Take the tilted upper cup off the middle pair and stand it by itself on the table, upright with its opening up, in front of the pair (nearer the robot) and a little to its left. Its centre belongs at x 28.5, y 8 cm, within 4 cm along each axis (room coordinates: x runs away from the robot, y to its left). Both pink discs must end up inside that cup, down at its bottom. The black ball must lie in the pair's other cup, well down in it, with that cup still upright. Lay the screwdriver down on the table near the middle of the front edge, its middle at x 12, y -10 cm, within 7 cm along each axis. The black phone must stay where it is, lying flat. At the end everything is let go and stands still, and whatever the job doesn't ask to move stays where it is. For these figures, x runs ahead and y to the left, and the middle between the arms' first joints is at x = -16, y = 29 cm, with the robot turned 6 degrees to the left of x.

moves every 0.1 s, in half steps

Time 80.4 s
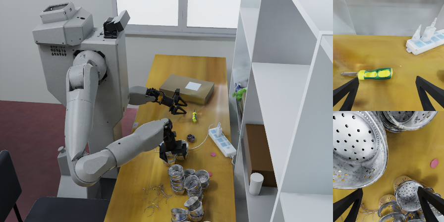C534 R513796577525597503597475495089e420745504 L531794692592538489489498401089e373781703

R517498484488496503500
R531496469478492504500
R560490452468490503500
R577484444464490502500
R566496453470492501500
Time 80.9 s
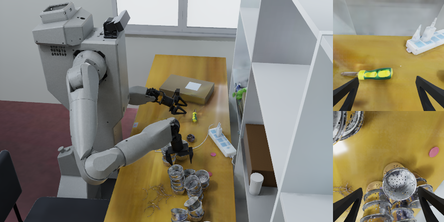C534 R522796568522596483598479506089e429743505 L531794692592538489489498401089e373781703

R549508467478494502500e540504514
R526518483492496501500
R507530493
R496526498
R494516499
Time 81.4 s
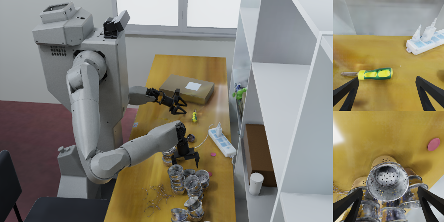C534 R528799563522595476597479509089e433744507 L531794692592538489489498401089e373781703

R494506503
R494504505
R496504502
hold
hold
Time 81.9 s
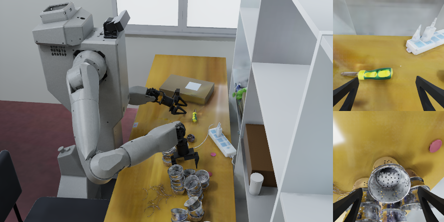C534 R527800563522595477598480510089e433745507 L531794692592538489489498401089e373781703

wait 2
R502512498
R504524496
R503528494
R501528494
R500518496
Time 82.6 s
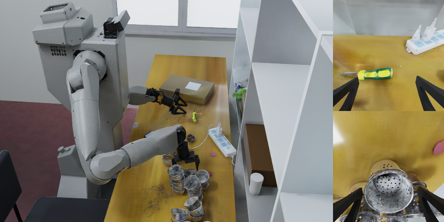C534 R528805562522595477597480510089e432746507 L531794692592538489489498401089e373781703

R500508498
R500504500500500500476
R500502500498500500476
R500500500498500500489
R500502500500500500492
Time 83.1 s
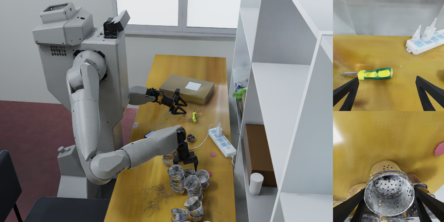C534 R529805562522595477597480510074e432746508 L531794692592538489489498401089e373781703

R498502500500500500492
R498502500500500502492
R502490496
R507478493
R506460495
R506446499
R498442502504496498490
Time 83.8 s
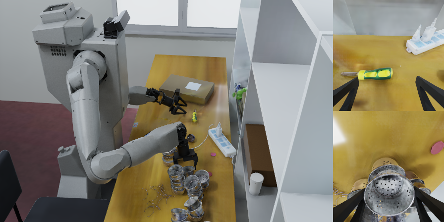C534 R528800564520595478598482511074e433744507 L531794692592538489489498401089e373781703

R490446503508494499490
R469466509519486508490
R453484515525478514490
R437508514528474517490e454464466
R429522515530472519490e455464468
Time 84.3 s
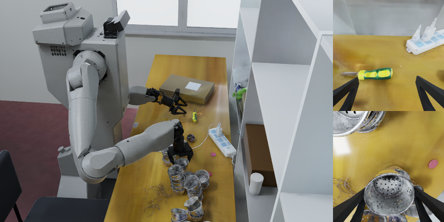C534 R518795569512599503596488524074e427739501 L531794692592538489489498401089e373781703

R439530510526474520490
R450536507522476518490
R464552506515484513490
R476560504509490507490
R488554499504494504490
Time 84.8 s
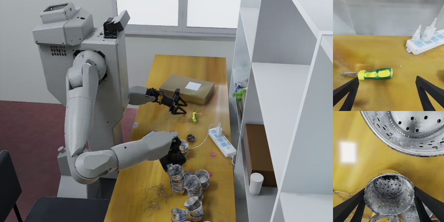C534 R508806571499598518592494538074e421737499 L531794692592538489489498401089e373781703

R496544502
R502524502
R504510502
R504504500500500500514
R504500500500500500512
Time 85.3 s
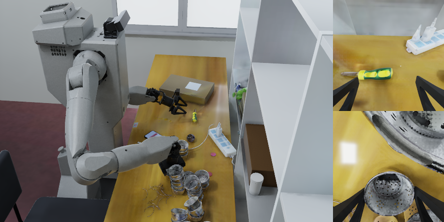C534 R507811571498598519592495539080e420739500 L531794692592538489489498401089e373781703

R504498500500500498509
R502496500
R502496498
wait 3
R500476498
R502452498
R508422495498498500500
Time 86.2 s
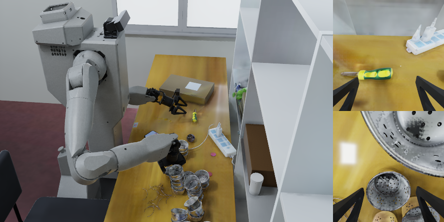C534 R507806572497598519592495540084e421738500 L531794692592538489489498401089e373781703

R515404492
R535416507498492496468
R548438513496488496468
R570474533494480497481
R586496552492472497500
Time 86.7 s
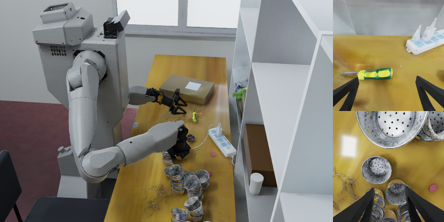C534 R517792574497599513587496549050e431738502 L531794692592538489489498401089e373781703

R610512551491468495500e615532561
R627514544491464495500e623516562
R644516512487460491500e620500558
R662516490485458489500e619492561
R651522483487462491500e604490556
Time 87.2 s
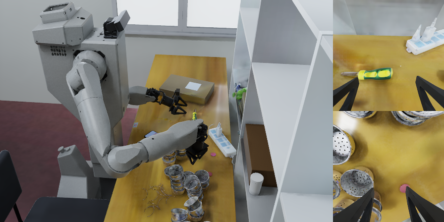C534 R538798578497600505572499569051e451742513 L531794692592538489489498401089e373781703

R633530481489466491500e588490552
R581538490495482494500
R536548498500492498500
R508556495
R498554496
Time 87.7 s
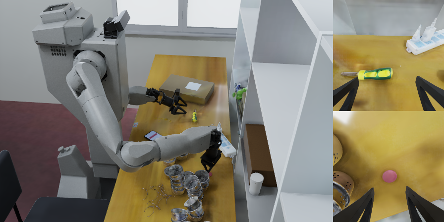C534 R557810574501600500560500580051e462743521 L531794692592538489489498401089e373781703

R496530500
R499510506e506496499
R500500504e506492497
R504492500
R506492497
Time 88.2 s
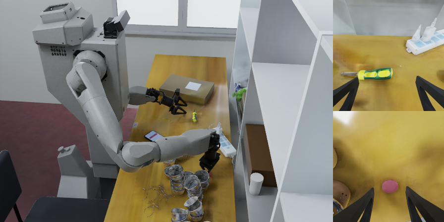C534 R556813576500600500558500581051e462743522 L531794692592538489489498401089e373781703

R506492499
R502496500
hold
hold
hold
R502514498
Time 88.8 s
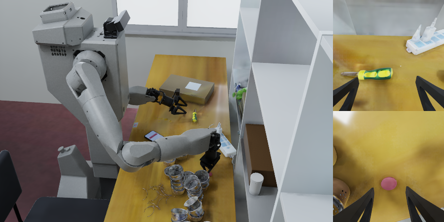C534 R556812576500600500559500581051e463743522 L531794692592538489489498401089e373781703

R501528494
R499534494
R496534496
R495528507
R495522507
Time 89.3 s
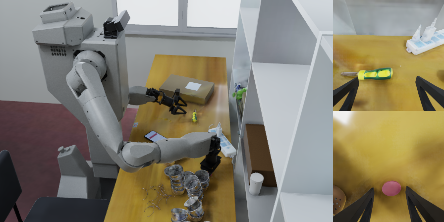C534 R557818574501600500560500580051e463744523 L531794692592538489489498401089e373781703

R496512504500500500466
R496510502500500500466
R499510506502498500479
R499510508502498500490
R497498506502500500490
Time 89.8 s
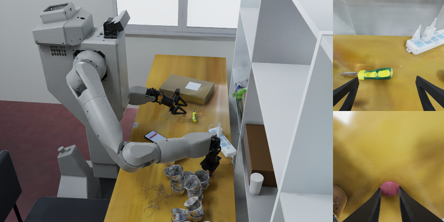C534 R557818573500600499560501580028e463744523 L531794692592538489489498401089e373781703

R499488506502500500490
R498480504
R498476500
R500482496
R503488492
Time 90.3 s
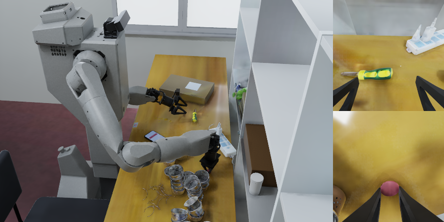C534 R556815576501600501559499581028e463744523 L531794692592538489489498401089e373781703

R503494490
R501498492
R499498494
R502496496
R502496496
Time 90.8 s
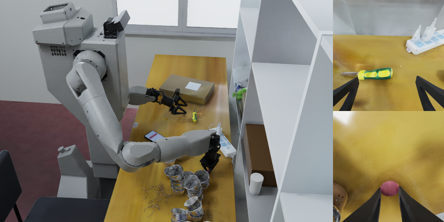C534 R556815576500600500559500581028e463744522 L531794692592538489489498401089e373781703

hold
hold
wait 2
R496480500
R494458503
R479444506502500496490
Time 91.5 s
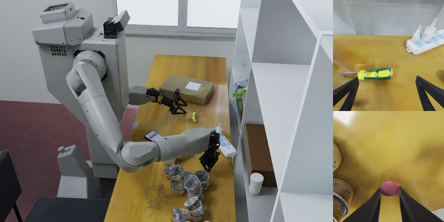C534 R555810576500600500559500581028e461742520 L531794692592538489489498401089e373781703

R465442510503502492490
R425460515503504490490
R395480518503506490490
R375500512505504489490
R371506501505504489490
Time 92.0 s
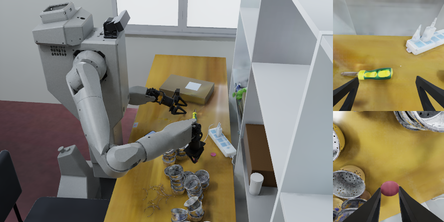C534 R535800581511599504562490578028e447738508 L531794692592538489489498401089e373781703

R381502478503504490490
R425500475501504492490
R433498469501504492490
R454498480501502492490
R429500475501502494490
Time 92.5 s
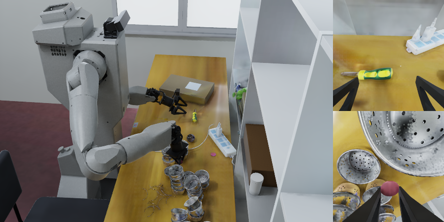C534 R518799576520598507563482576028e430730497 L531794692592538489489498401089e373781703

R426506459501504492490
R436504466
R453516471498502498490
R472520485
R482530498
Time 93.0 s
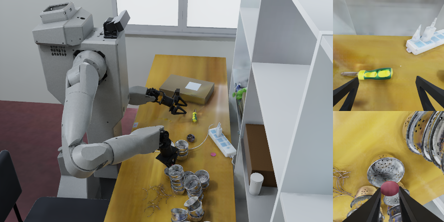C534 R507801570525597506563479575028e419722492 L531794692592538489489498401089e373781703

R494542501
R502530500
R501512508
R497502508
R496502504
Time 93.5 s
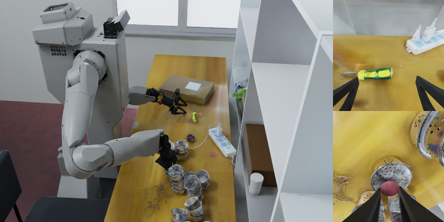C534 R507805569524597506564480574028e419723492 L531794692592538489489498401089e373781703

R496502504
R498502504
R498502504
R498504502
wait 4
R501514506
R501528510
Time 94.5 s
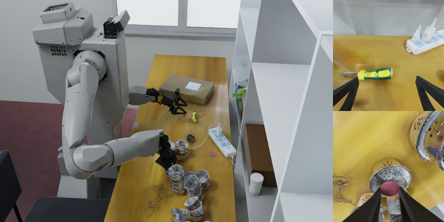C534 R507807570525597506563479575028e419724493 L531794692592538489489498401089e373781703

R501536510
R505536506
R506520501502502500514
R502506500502502500507
R500500500
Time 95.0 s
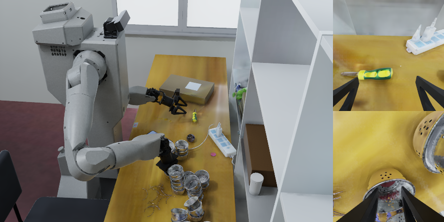C534 R508812571524597507563479574036e420728494 L531794692592538489489498401089e373781703

hold
hold
hold
R494476497
R487452495
R491432495498498498500
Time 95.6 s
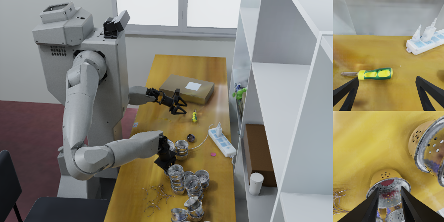C534 R505808572523597508563479574035e420726493 L531794692592538489489498401089e373781703

R499424492498496498500
R523436512498490502510
R541452526498484504510
R569476545500480504506
R559490546500484504500
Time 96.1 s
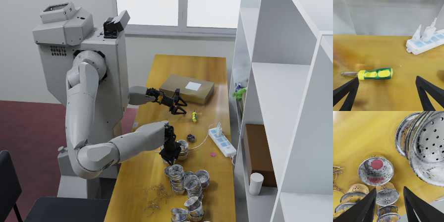C534 R512797576519598508556483581043e426726495 L531794692592538489489498401089e373781703

R565496550498484504500
R550496541500484504500
R564500542498482504500
R552500539498484504500
R567504544498482504500
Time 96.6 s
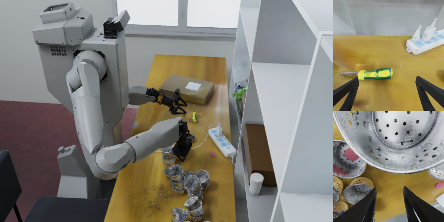C534 R525798585512599508546487588044e441736504 L531794692592538489489498401089e373781703

R554500541500484504500
R573504551497480506500
R589506570495470509500
R614508577493466509500e623526600
R626504594495462509500e634514615
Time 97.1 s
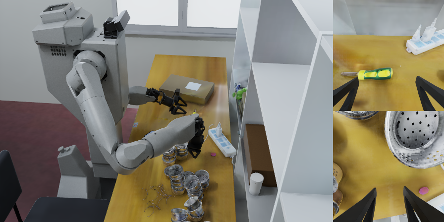C534 R541801596504600506529493595044e459741519 L531794692592538489489498401089e373781703

R626504596493462509500e637498621
R630506594491462509500e637482627
R619508585491464507500e624472618
R610508577492468505500e612466612
R578514555494478503500e578472581
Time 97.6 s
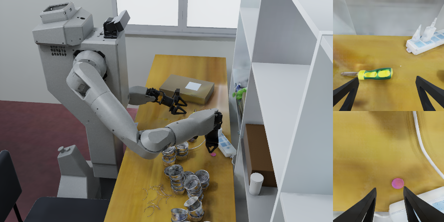C534 R562806611496600501507500600044e481740538 L531794692592538489489498401089e373781703

R548522533498488500500e545482550
R519526514
R503534494
R499524490
R496512498e504494500
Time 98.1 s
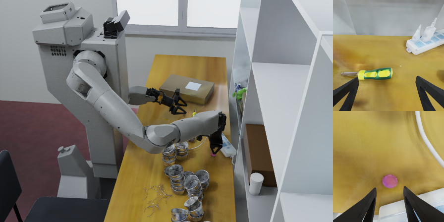C534 R566812614496600500503500600044e486739545 L531794692592538489489498401089e373781703

Re506490497
R506492499
R510488501
R508490501
R504496500
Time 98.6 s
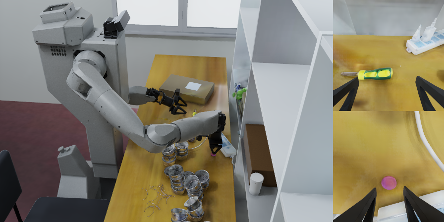C534 R566812614496600500502500600044e486738545 L531794692592538489489498401089e373781703

R500500500
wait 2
R500514498
R498530498
R498534496
R492536501e506494503
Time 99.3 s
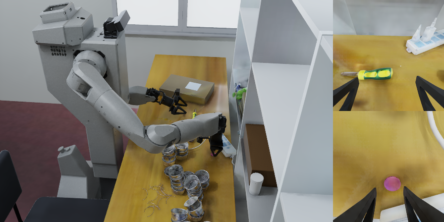C534 R567815612497600500504500600044e486739545 L531794692592538489489498401089e373781703

R490528505e512484503
R502512502
R502510500500502500474
R498510500498502500474
R497510506502502500485e510484499
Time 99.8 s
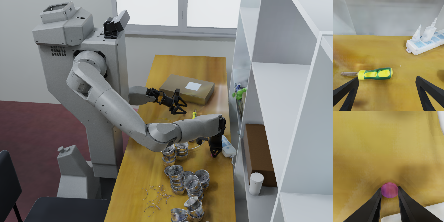C534 R566818612496600498503502600027e487736545 L531794692592538489489498401089e373781703

R495510511502500500491e512480499
R497496508504500500491
R494486505502502502491
R494482503
R500476500
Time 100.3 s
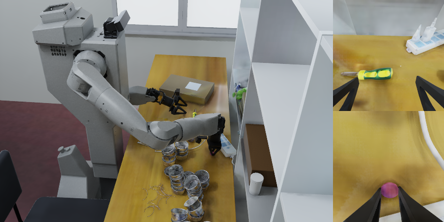C534 R565817614495600501503500600027e489734545 L531794692592538489489498401089e373781703

R506482495
R507488493e507480493
R503494494e508484495
R503494494
R504496496
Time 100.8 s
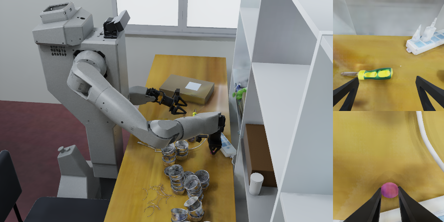C534 R565815614496600500503500600027e489732544 L531794692592538489489498401089e373781703

R504496496
R502496498
hold
hold
hold
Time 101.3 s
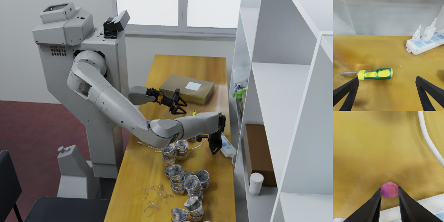C534 R566814614496600500503500600027e490731543 L531794692592538489489498401089e373781703

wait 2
R498478498
R495458494
R478444478502508496490
R462440462503516494490
R429460435506524495490
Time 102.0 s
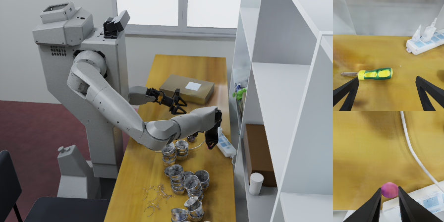C534 R559803612498600504510496599027e485727534 L531794692592538489489498401089e373781703

R418480424504526496490
R430494439502520498490e434496422
R424502441504520498490e428500427
R444504457504516498490
R435500456506518497490
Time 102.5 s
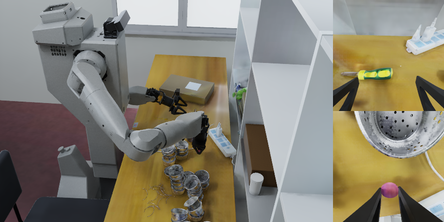C534 R543801599503600507527492596027e470725516 L531794692592538489489498401089e373781703

R452500459502516498490
R437498452504518496490
R451502457502516496490
R433498456504518496490
R450500459502516498490
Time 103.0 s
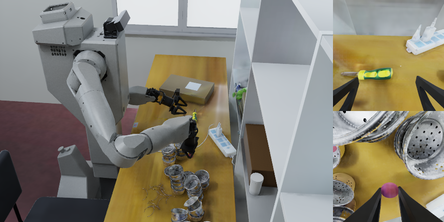C534 R532800590508599509540488591027e457723506 L531794692592538489489498401089e373781703

R437500452504518496490
R452500459502516496490
R433498456502516498490
R450500459502516498490
R437502452504518496490
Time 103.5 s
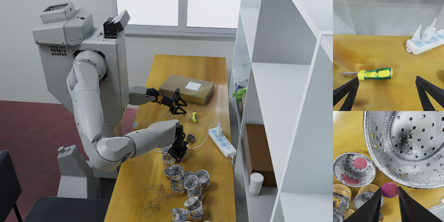C534 R518799580513598511553483583027e440718495 L531794692592538489489498401089e373781703

R456504462500514496490
R439502456500516496490
R458502466500512496490
R455510474502510498490
R463520470500512498490
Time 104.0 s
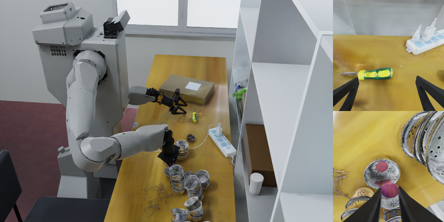C534 R509799572519598510561480577027e428713490 L531794692592538489489498401089e373781703

R478532482500506500490
R492542497
R502530500
R501512508
R499502506
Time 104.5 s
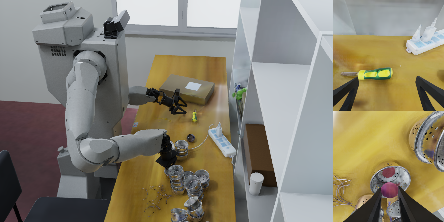C534 R506805570519598510563480575027e426714490 L531794692592538489489498401089e373781703

hold
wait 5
R502516502
R504530504
R505538506
R503536506
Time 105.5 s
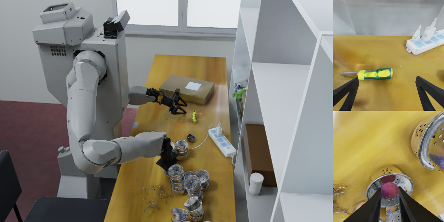C534 R507811571519598510562480576027e428716491 L531794692592538489489498401089e373781703

R502520504500502500514
R500506502500502500507
hold
hold
hold
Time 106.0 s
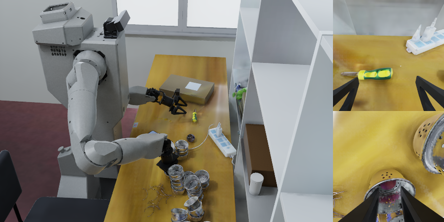C534 R507812571519598510563480575034e429718492 L531794692592538489489498401089e373781703

hold
R496476496
R491454495
R491424495
R499404492
R515412511498500500537
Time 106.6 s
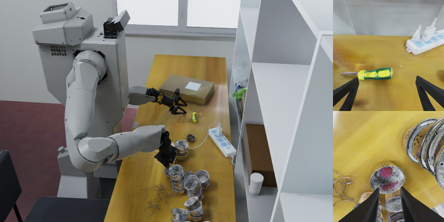C534 R505798572518598509564481575041e427713490 L531794692592538489489498401089e373781703

R527430527498500502537
R550454555498498502523
R541474550500498500505
R548482560500498502500
R532488537
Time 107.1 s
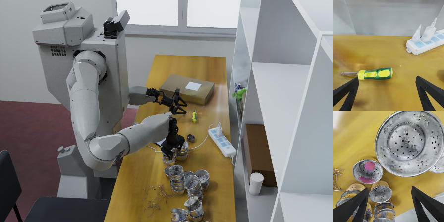C534 R513790581515599508564485575069e438716494 L531794692592538489489498401089e373781703

R547490548498500502500
R539490548
R548490562498500502500e569538545
R537490553e556532539
R541496564498500504500
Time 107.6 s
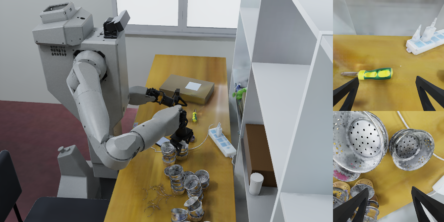C534 R523787593513599506565487575069e453722503 L531794692592538489489498401089e373781703

R526502556
R540494578498500504500
R544486602497500506500
R550486622497500508500e608526600
R541484649499498508500e616522615
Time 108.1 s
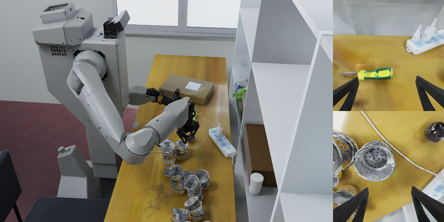C534 R531787611508600503566492575069e469728517 L531794692592538489489498401089e373781703

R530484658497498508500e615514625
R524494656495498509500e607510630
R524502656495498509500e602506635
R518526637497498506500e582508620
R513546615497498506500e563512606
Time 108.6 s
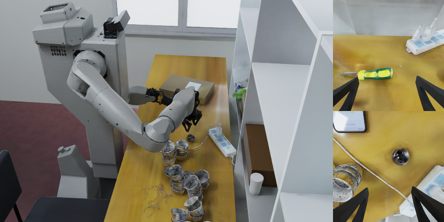C534 R535789637502600501566498575069e486731537 L531794692592538489489498401089e373781703

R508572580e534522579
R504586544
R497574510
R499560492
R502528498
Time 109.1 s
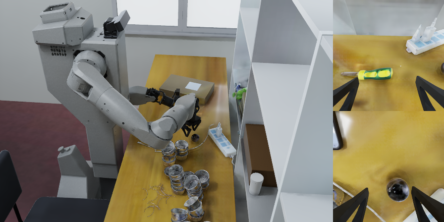C534 R535806644500600500566500575069e489736548 L531794692592538489489498401089e373781703

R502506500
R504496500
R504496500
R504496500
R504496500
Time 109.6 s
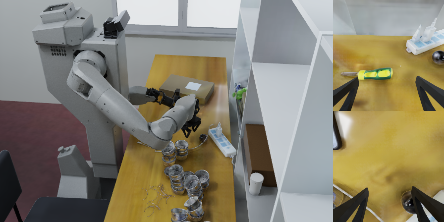C534 R535807644500600500566500575069e489736548 L531794692592538489489498401089e373781703

R504498500
R504498502
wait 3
R506496501495494494500
R514492503491488489500
R525482506484478479500
R529476511481470474500
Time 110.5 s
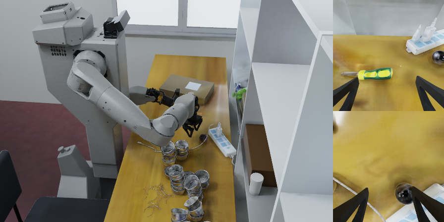C534 R539805644509599494560499580069e491734549 L531794692592538489489498401089e373781703

R531474513481468470500
R535474513483470470500e510494515
R531482509487474473500e499510508
R519498506490478479500
R508524499493484489500
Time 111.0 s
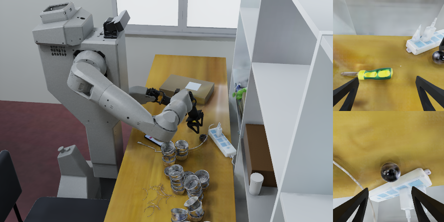C534 R548799646537592486538499593069e494730552 L531794692592538489489498401089e373781703

R514532499495492494500e482536506
R518532496e475548509
R508546495
R489542495
R492518501e490516503
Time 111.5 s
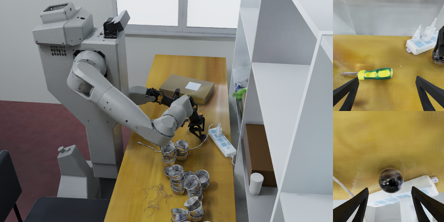C534 R552807645540590485534500594069e491737553 L531794692592538489489498401089e373781703

R496502502e494510501
hold
R494506501
R494506499
R494506501
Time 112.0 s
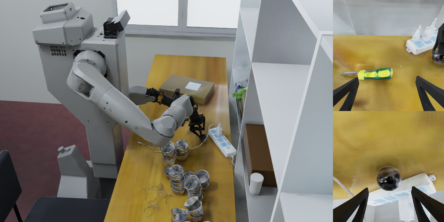C534 R552806645540590486534499594069e491738554 L531794692592538489489498401089e373781703

R496504500
hold
hold
hold
R508518497
R513536493
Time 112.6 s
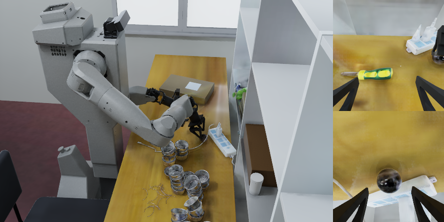C534 R553808645540590486534500594069e490739554 L531794692592538489489498401089e373781703

R515546490
R511542491e475540509
R508522497500500500469e475540507
R494516503502500502469
R492510501500500502482
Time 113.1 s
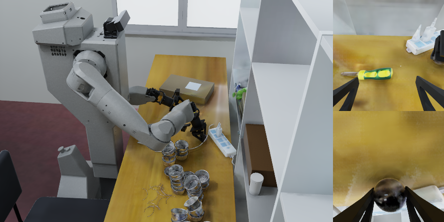C534 R555815644541590486534500594048e487745555 L531794692592538489489498401089e373781703

R498502502500500500491
R498500502500500500491
R498500500500500500491
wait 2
R500474498
R500448498
R497406494502500500490
R502374484502502500490
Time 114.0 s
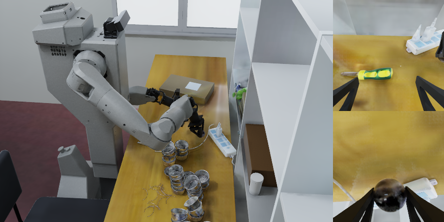C534 R551805645538591486534500594048e487742553 L531794692592538489489498401089e373781703

R492380463500506502490
R479402450500508504490
R453444430501510508490
R437474416501512512490e476460418
R430492398500516516490e465458407
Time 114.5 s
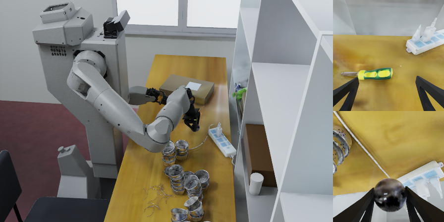C534 R539789631528595485540503591048e485733538 L531794692592538489489498401089e373781703

R435490388499516514490
R452486380501518512490
R451498372502518516490
R464504363502518518490e432448402
R476504358504518520490e432440406
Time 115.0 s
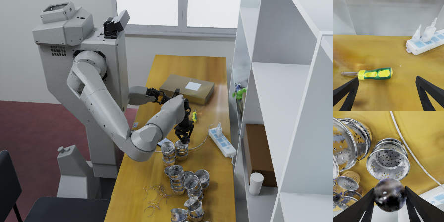C534 R526789603510598484551509585048e471726517 L531794692592538489489498401089e373781703

R503492353504518516490e433440416
R523486351503520512490
R524498359501518512490
R520510373501514512490
R515524404503510510490
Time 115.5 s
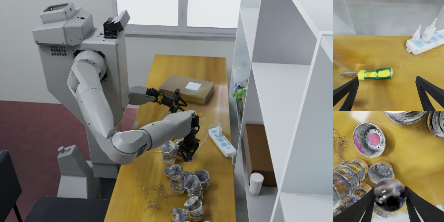C534 R528790573496599485560514579048e457716503 L531794692592538489489498401089e373781703

R509536429503508508490
R502544456502506504490
R498548476
R495544488
R495538492
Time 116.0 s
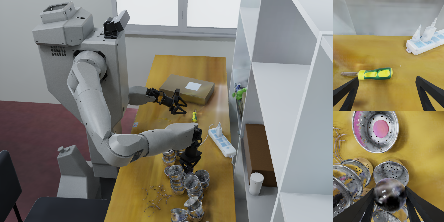C534 R528801562492599488563514576048e453718501 L531794692592538489489498401089e373781703

R502520496
R502506502
R504498502
R504498502
R504498502
R504498502
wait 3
R500514500
R498530498
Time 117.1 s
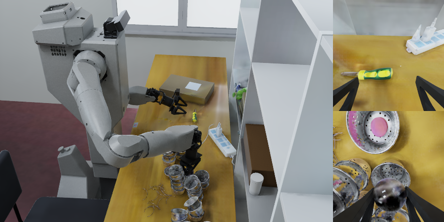C534 R529804562494599488563514577048e453719501 L531794692592538489489498401089e373781703

R496538496
R490538497
R492522499500500502514
R498508500500500502506
hold
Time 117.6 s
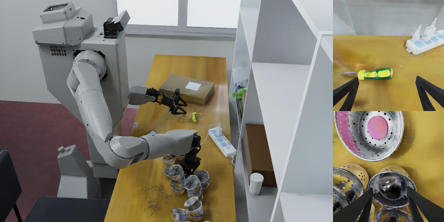C534 R528810562492599487563514577055e453721502 L531794692592538489489498401089e373781703

hold
hold
hold
hold
R500478502 L504502502500510504472
R502456504 L506502503501520510472
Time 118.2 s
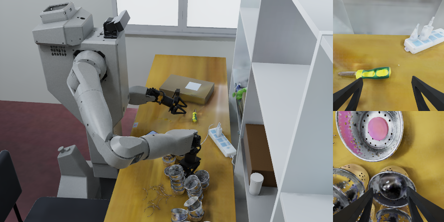C534 R527808562491599488562515577054e453720502 L531795691590540484485496401068e374781706

R511418507 L514502515506536516486
R519390504503500494500 L522498520510546519500
R525376493507502491500 L524500520512554521500e589490668
R523376484511502491500 L524502522515560525500e607476686
R520388480511500491500 L524502524519566526500e625458703
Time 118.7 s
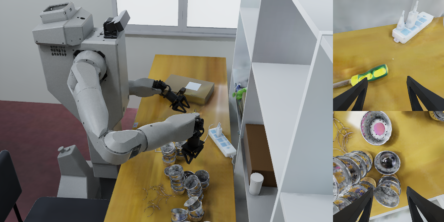C534 R532782564496600495562507578054e452712498 L534796692576552461456497410061e386781730

R518398478511502491500 L527504529523572528500e646436717
R513426487507502493500 L529502533527578527500e667414725
R507448489506500495500 L530504535531586531500e685392729
R501476494 L532504543535590531500e703372725
R498494496 L535504551541596530500e718354715
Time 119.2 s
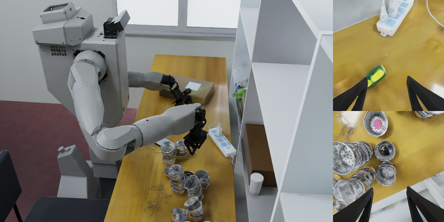C534 R535767562501600501563499578054e448706495 L536798691555562445430498428061e403774753

L536502561545600528500e727342701
Re502484496 L537502571551602527500e731336678
Re502482496 L540502580555604523500e728336654
R504490498 L543502590556600519500e713346626
R508488499 L540500595552584517500e681364601
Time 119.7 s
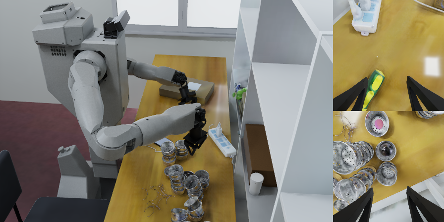C534 R534767561500600500563500578054e448704495 L539799689530572437410500457061e424764768

R498504500 L538502597554584513500e668376578
R494508501 L538504597553582511500e656390557
R498504500 L535510589549572507500e633412539
L532518579543562506500e611430523
L529530565535546505500e584454512
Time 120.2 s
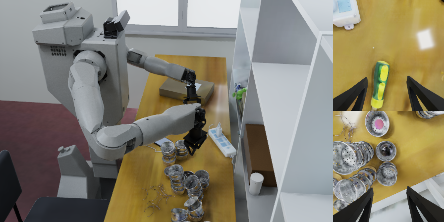C534 R534767561500600500562500578054e449704495 L541803695504584446400501494061e443753775

Re504484498 L525540548524532502500e558476500
Re502486498 L521526530514516501500e534488497
R504492498 L515504511
R504494500 L504494500
R496508498
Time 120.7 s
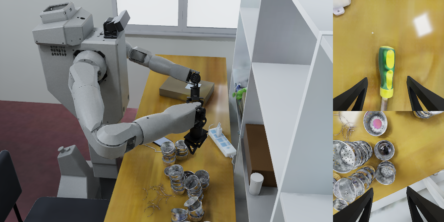C534 R535766562501600501562499578054e449702495 L544808700499589454400501504061e449750775

R494508499
hold
hold
hold
hold
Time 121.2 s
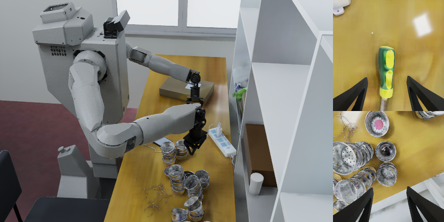C534 R534767561500600500562500578054e449702494 L544808700499589454400501504061e449751775

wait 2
L501522490
L502544482
L502552482
L500548482
L501528492500500498460
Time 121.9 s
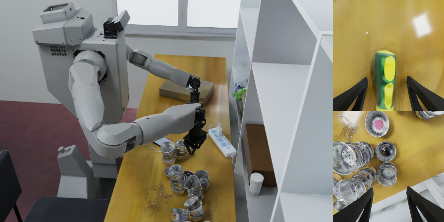C534 R534767561500600500562500578054e449702494 L544816697498589454400500504054e450754772

L502512498500500498460
L500504500500502500471
L500502500500502500488
L500502500500500500488
L500504500500500500488
hold
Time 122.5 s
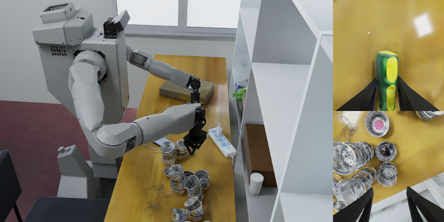C534 R534767561500600500562500578054e449702494 L545816697499589454400501504031e450754771

hold
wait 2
L500476500
L500450500
L493410491
L491382487500502498490
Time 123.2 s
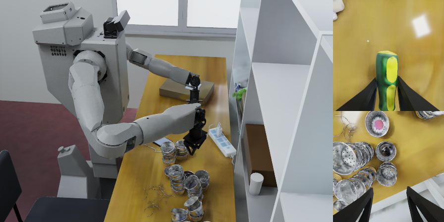C534 R534767561500600500562500578054e449702494 L542807695497589454400499505031e450753773

L481386472500508496490
L470406457500510498490
L445440431500512500490
L431464414500514500490
L422482401500518500490
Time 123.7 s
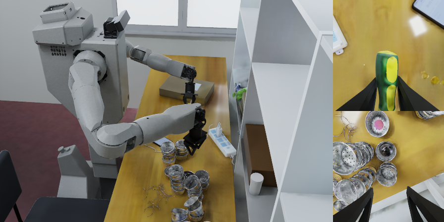C534 R534767561500600500562500578054e449702494 L531791681494589455401501514031e452749775

L421490397498518500490
L423490395498518500490
L423488395498518500490
L427486395498518498490
L425486393496518498490
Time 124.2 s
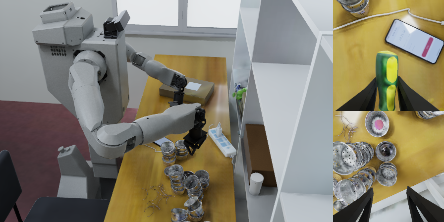C534 R534767561500600500562500578054e449702494 L511791656487589457404500529031e456757765

L427488393496518500490
L429490392498516500490
L433490390498516498490
L433488388496516498490
L434488386496516500490
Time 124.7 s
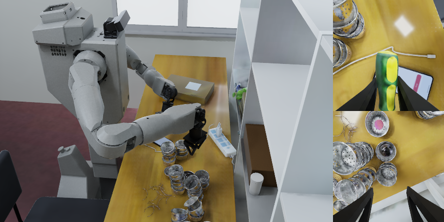C534 R534767561500600500562500578054e449702494 L493792630480589459410500543031e462766749

L436490386498516500490
L440492385498516500490
L446494385498514498490
L446498383498514498490
L444498381498514500490
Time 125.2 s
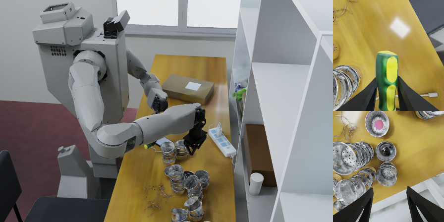C534 R534767561500600500562500578054e449702494 L477793602475589462416500555031e469773725

L448498381498514500490
L450498378498514500490
L452500378498512500490
L452502376498512500490e494510374
L451504372498512500490e487508373
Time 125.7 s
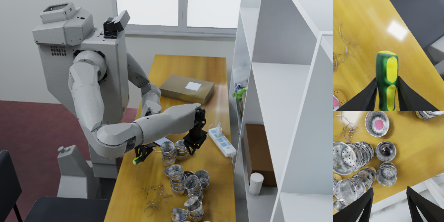C534 R534767561500600500562500578054e449702494 L466796574472589465422501563031e471776697

L445506369498514502490e483500369
L445508369498514502490e481494369
L445510367498514500490e475488370
L452520378498512500490e470488384
L453528392498512500490e466488397
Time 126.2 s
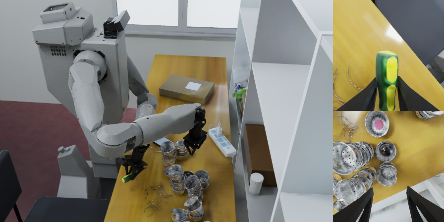C534 R534767561500600500562500578054e449702494 L456801547468589468429501571031e466775672

L467540429498508502490
L478550464
L491558491
Re500500500 L500542502e496504504
L496538504
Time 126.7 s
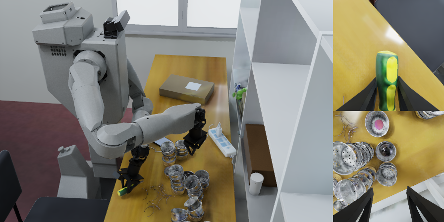C534 R534767561500600500562500578054e449702494 L452812539467589468431501573031e461775663

L498530502
L506528501
L500514504500500500520
L498504502500500500520
L498500502500500502514
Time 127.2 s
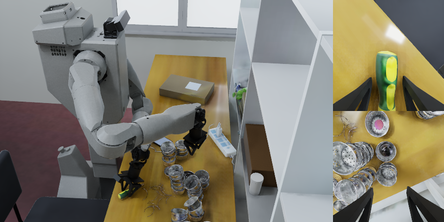C534 R534767561500600500562500578054e449702494 L452816539467589468431501573048e460775664

hold
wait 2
L502484504
L507466505
L511442507
L519430510
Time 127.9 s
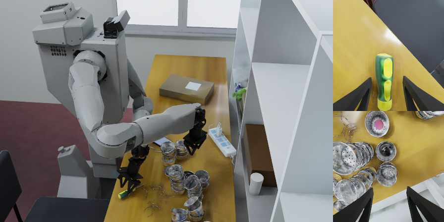C534 R534767561500600500562500578054e449702494 L451809540466588468432500573049e462775664

L521440510
L515458509
L507482505
L505498506
L502502504
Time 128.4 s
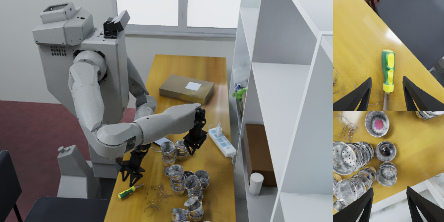C534 R534767561500600500562500578054e449702494 L454801541467588467432501573049e466773664

L502502504
hold
hold
hold
hold
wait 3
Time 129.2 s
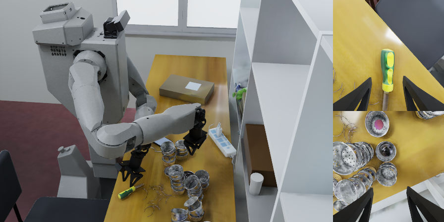C534 R534767561500600500562500578054e449702494 L454801541467589468432501573049e466773665

hold
hold
hold
hold
hold
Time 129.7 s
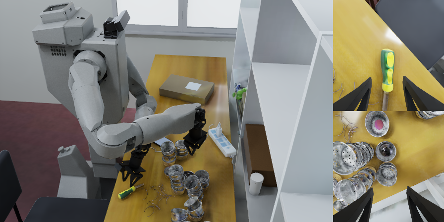C534 R534767561500600500562500578054e449702494 L454801541467589468432501573049e466773665

done
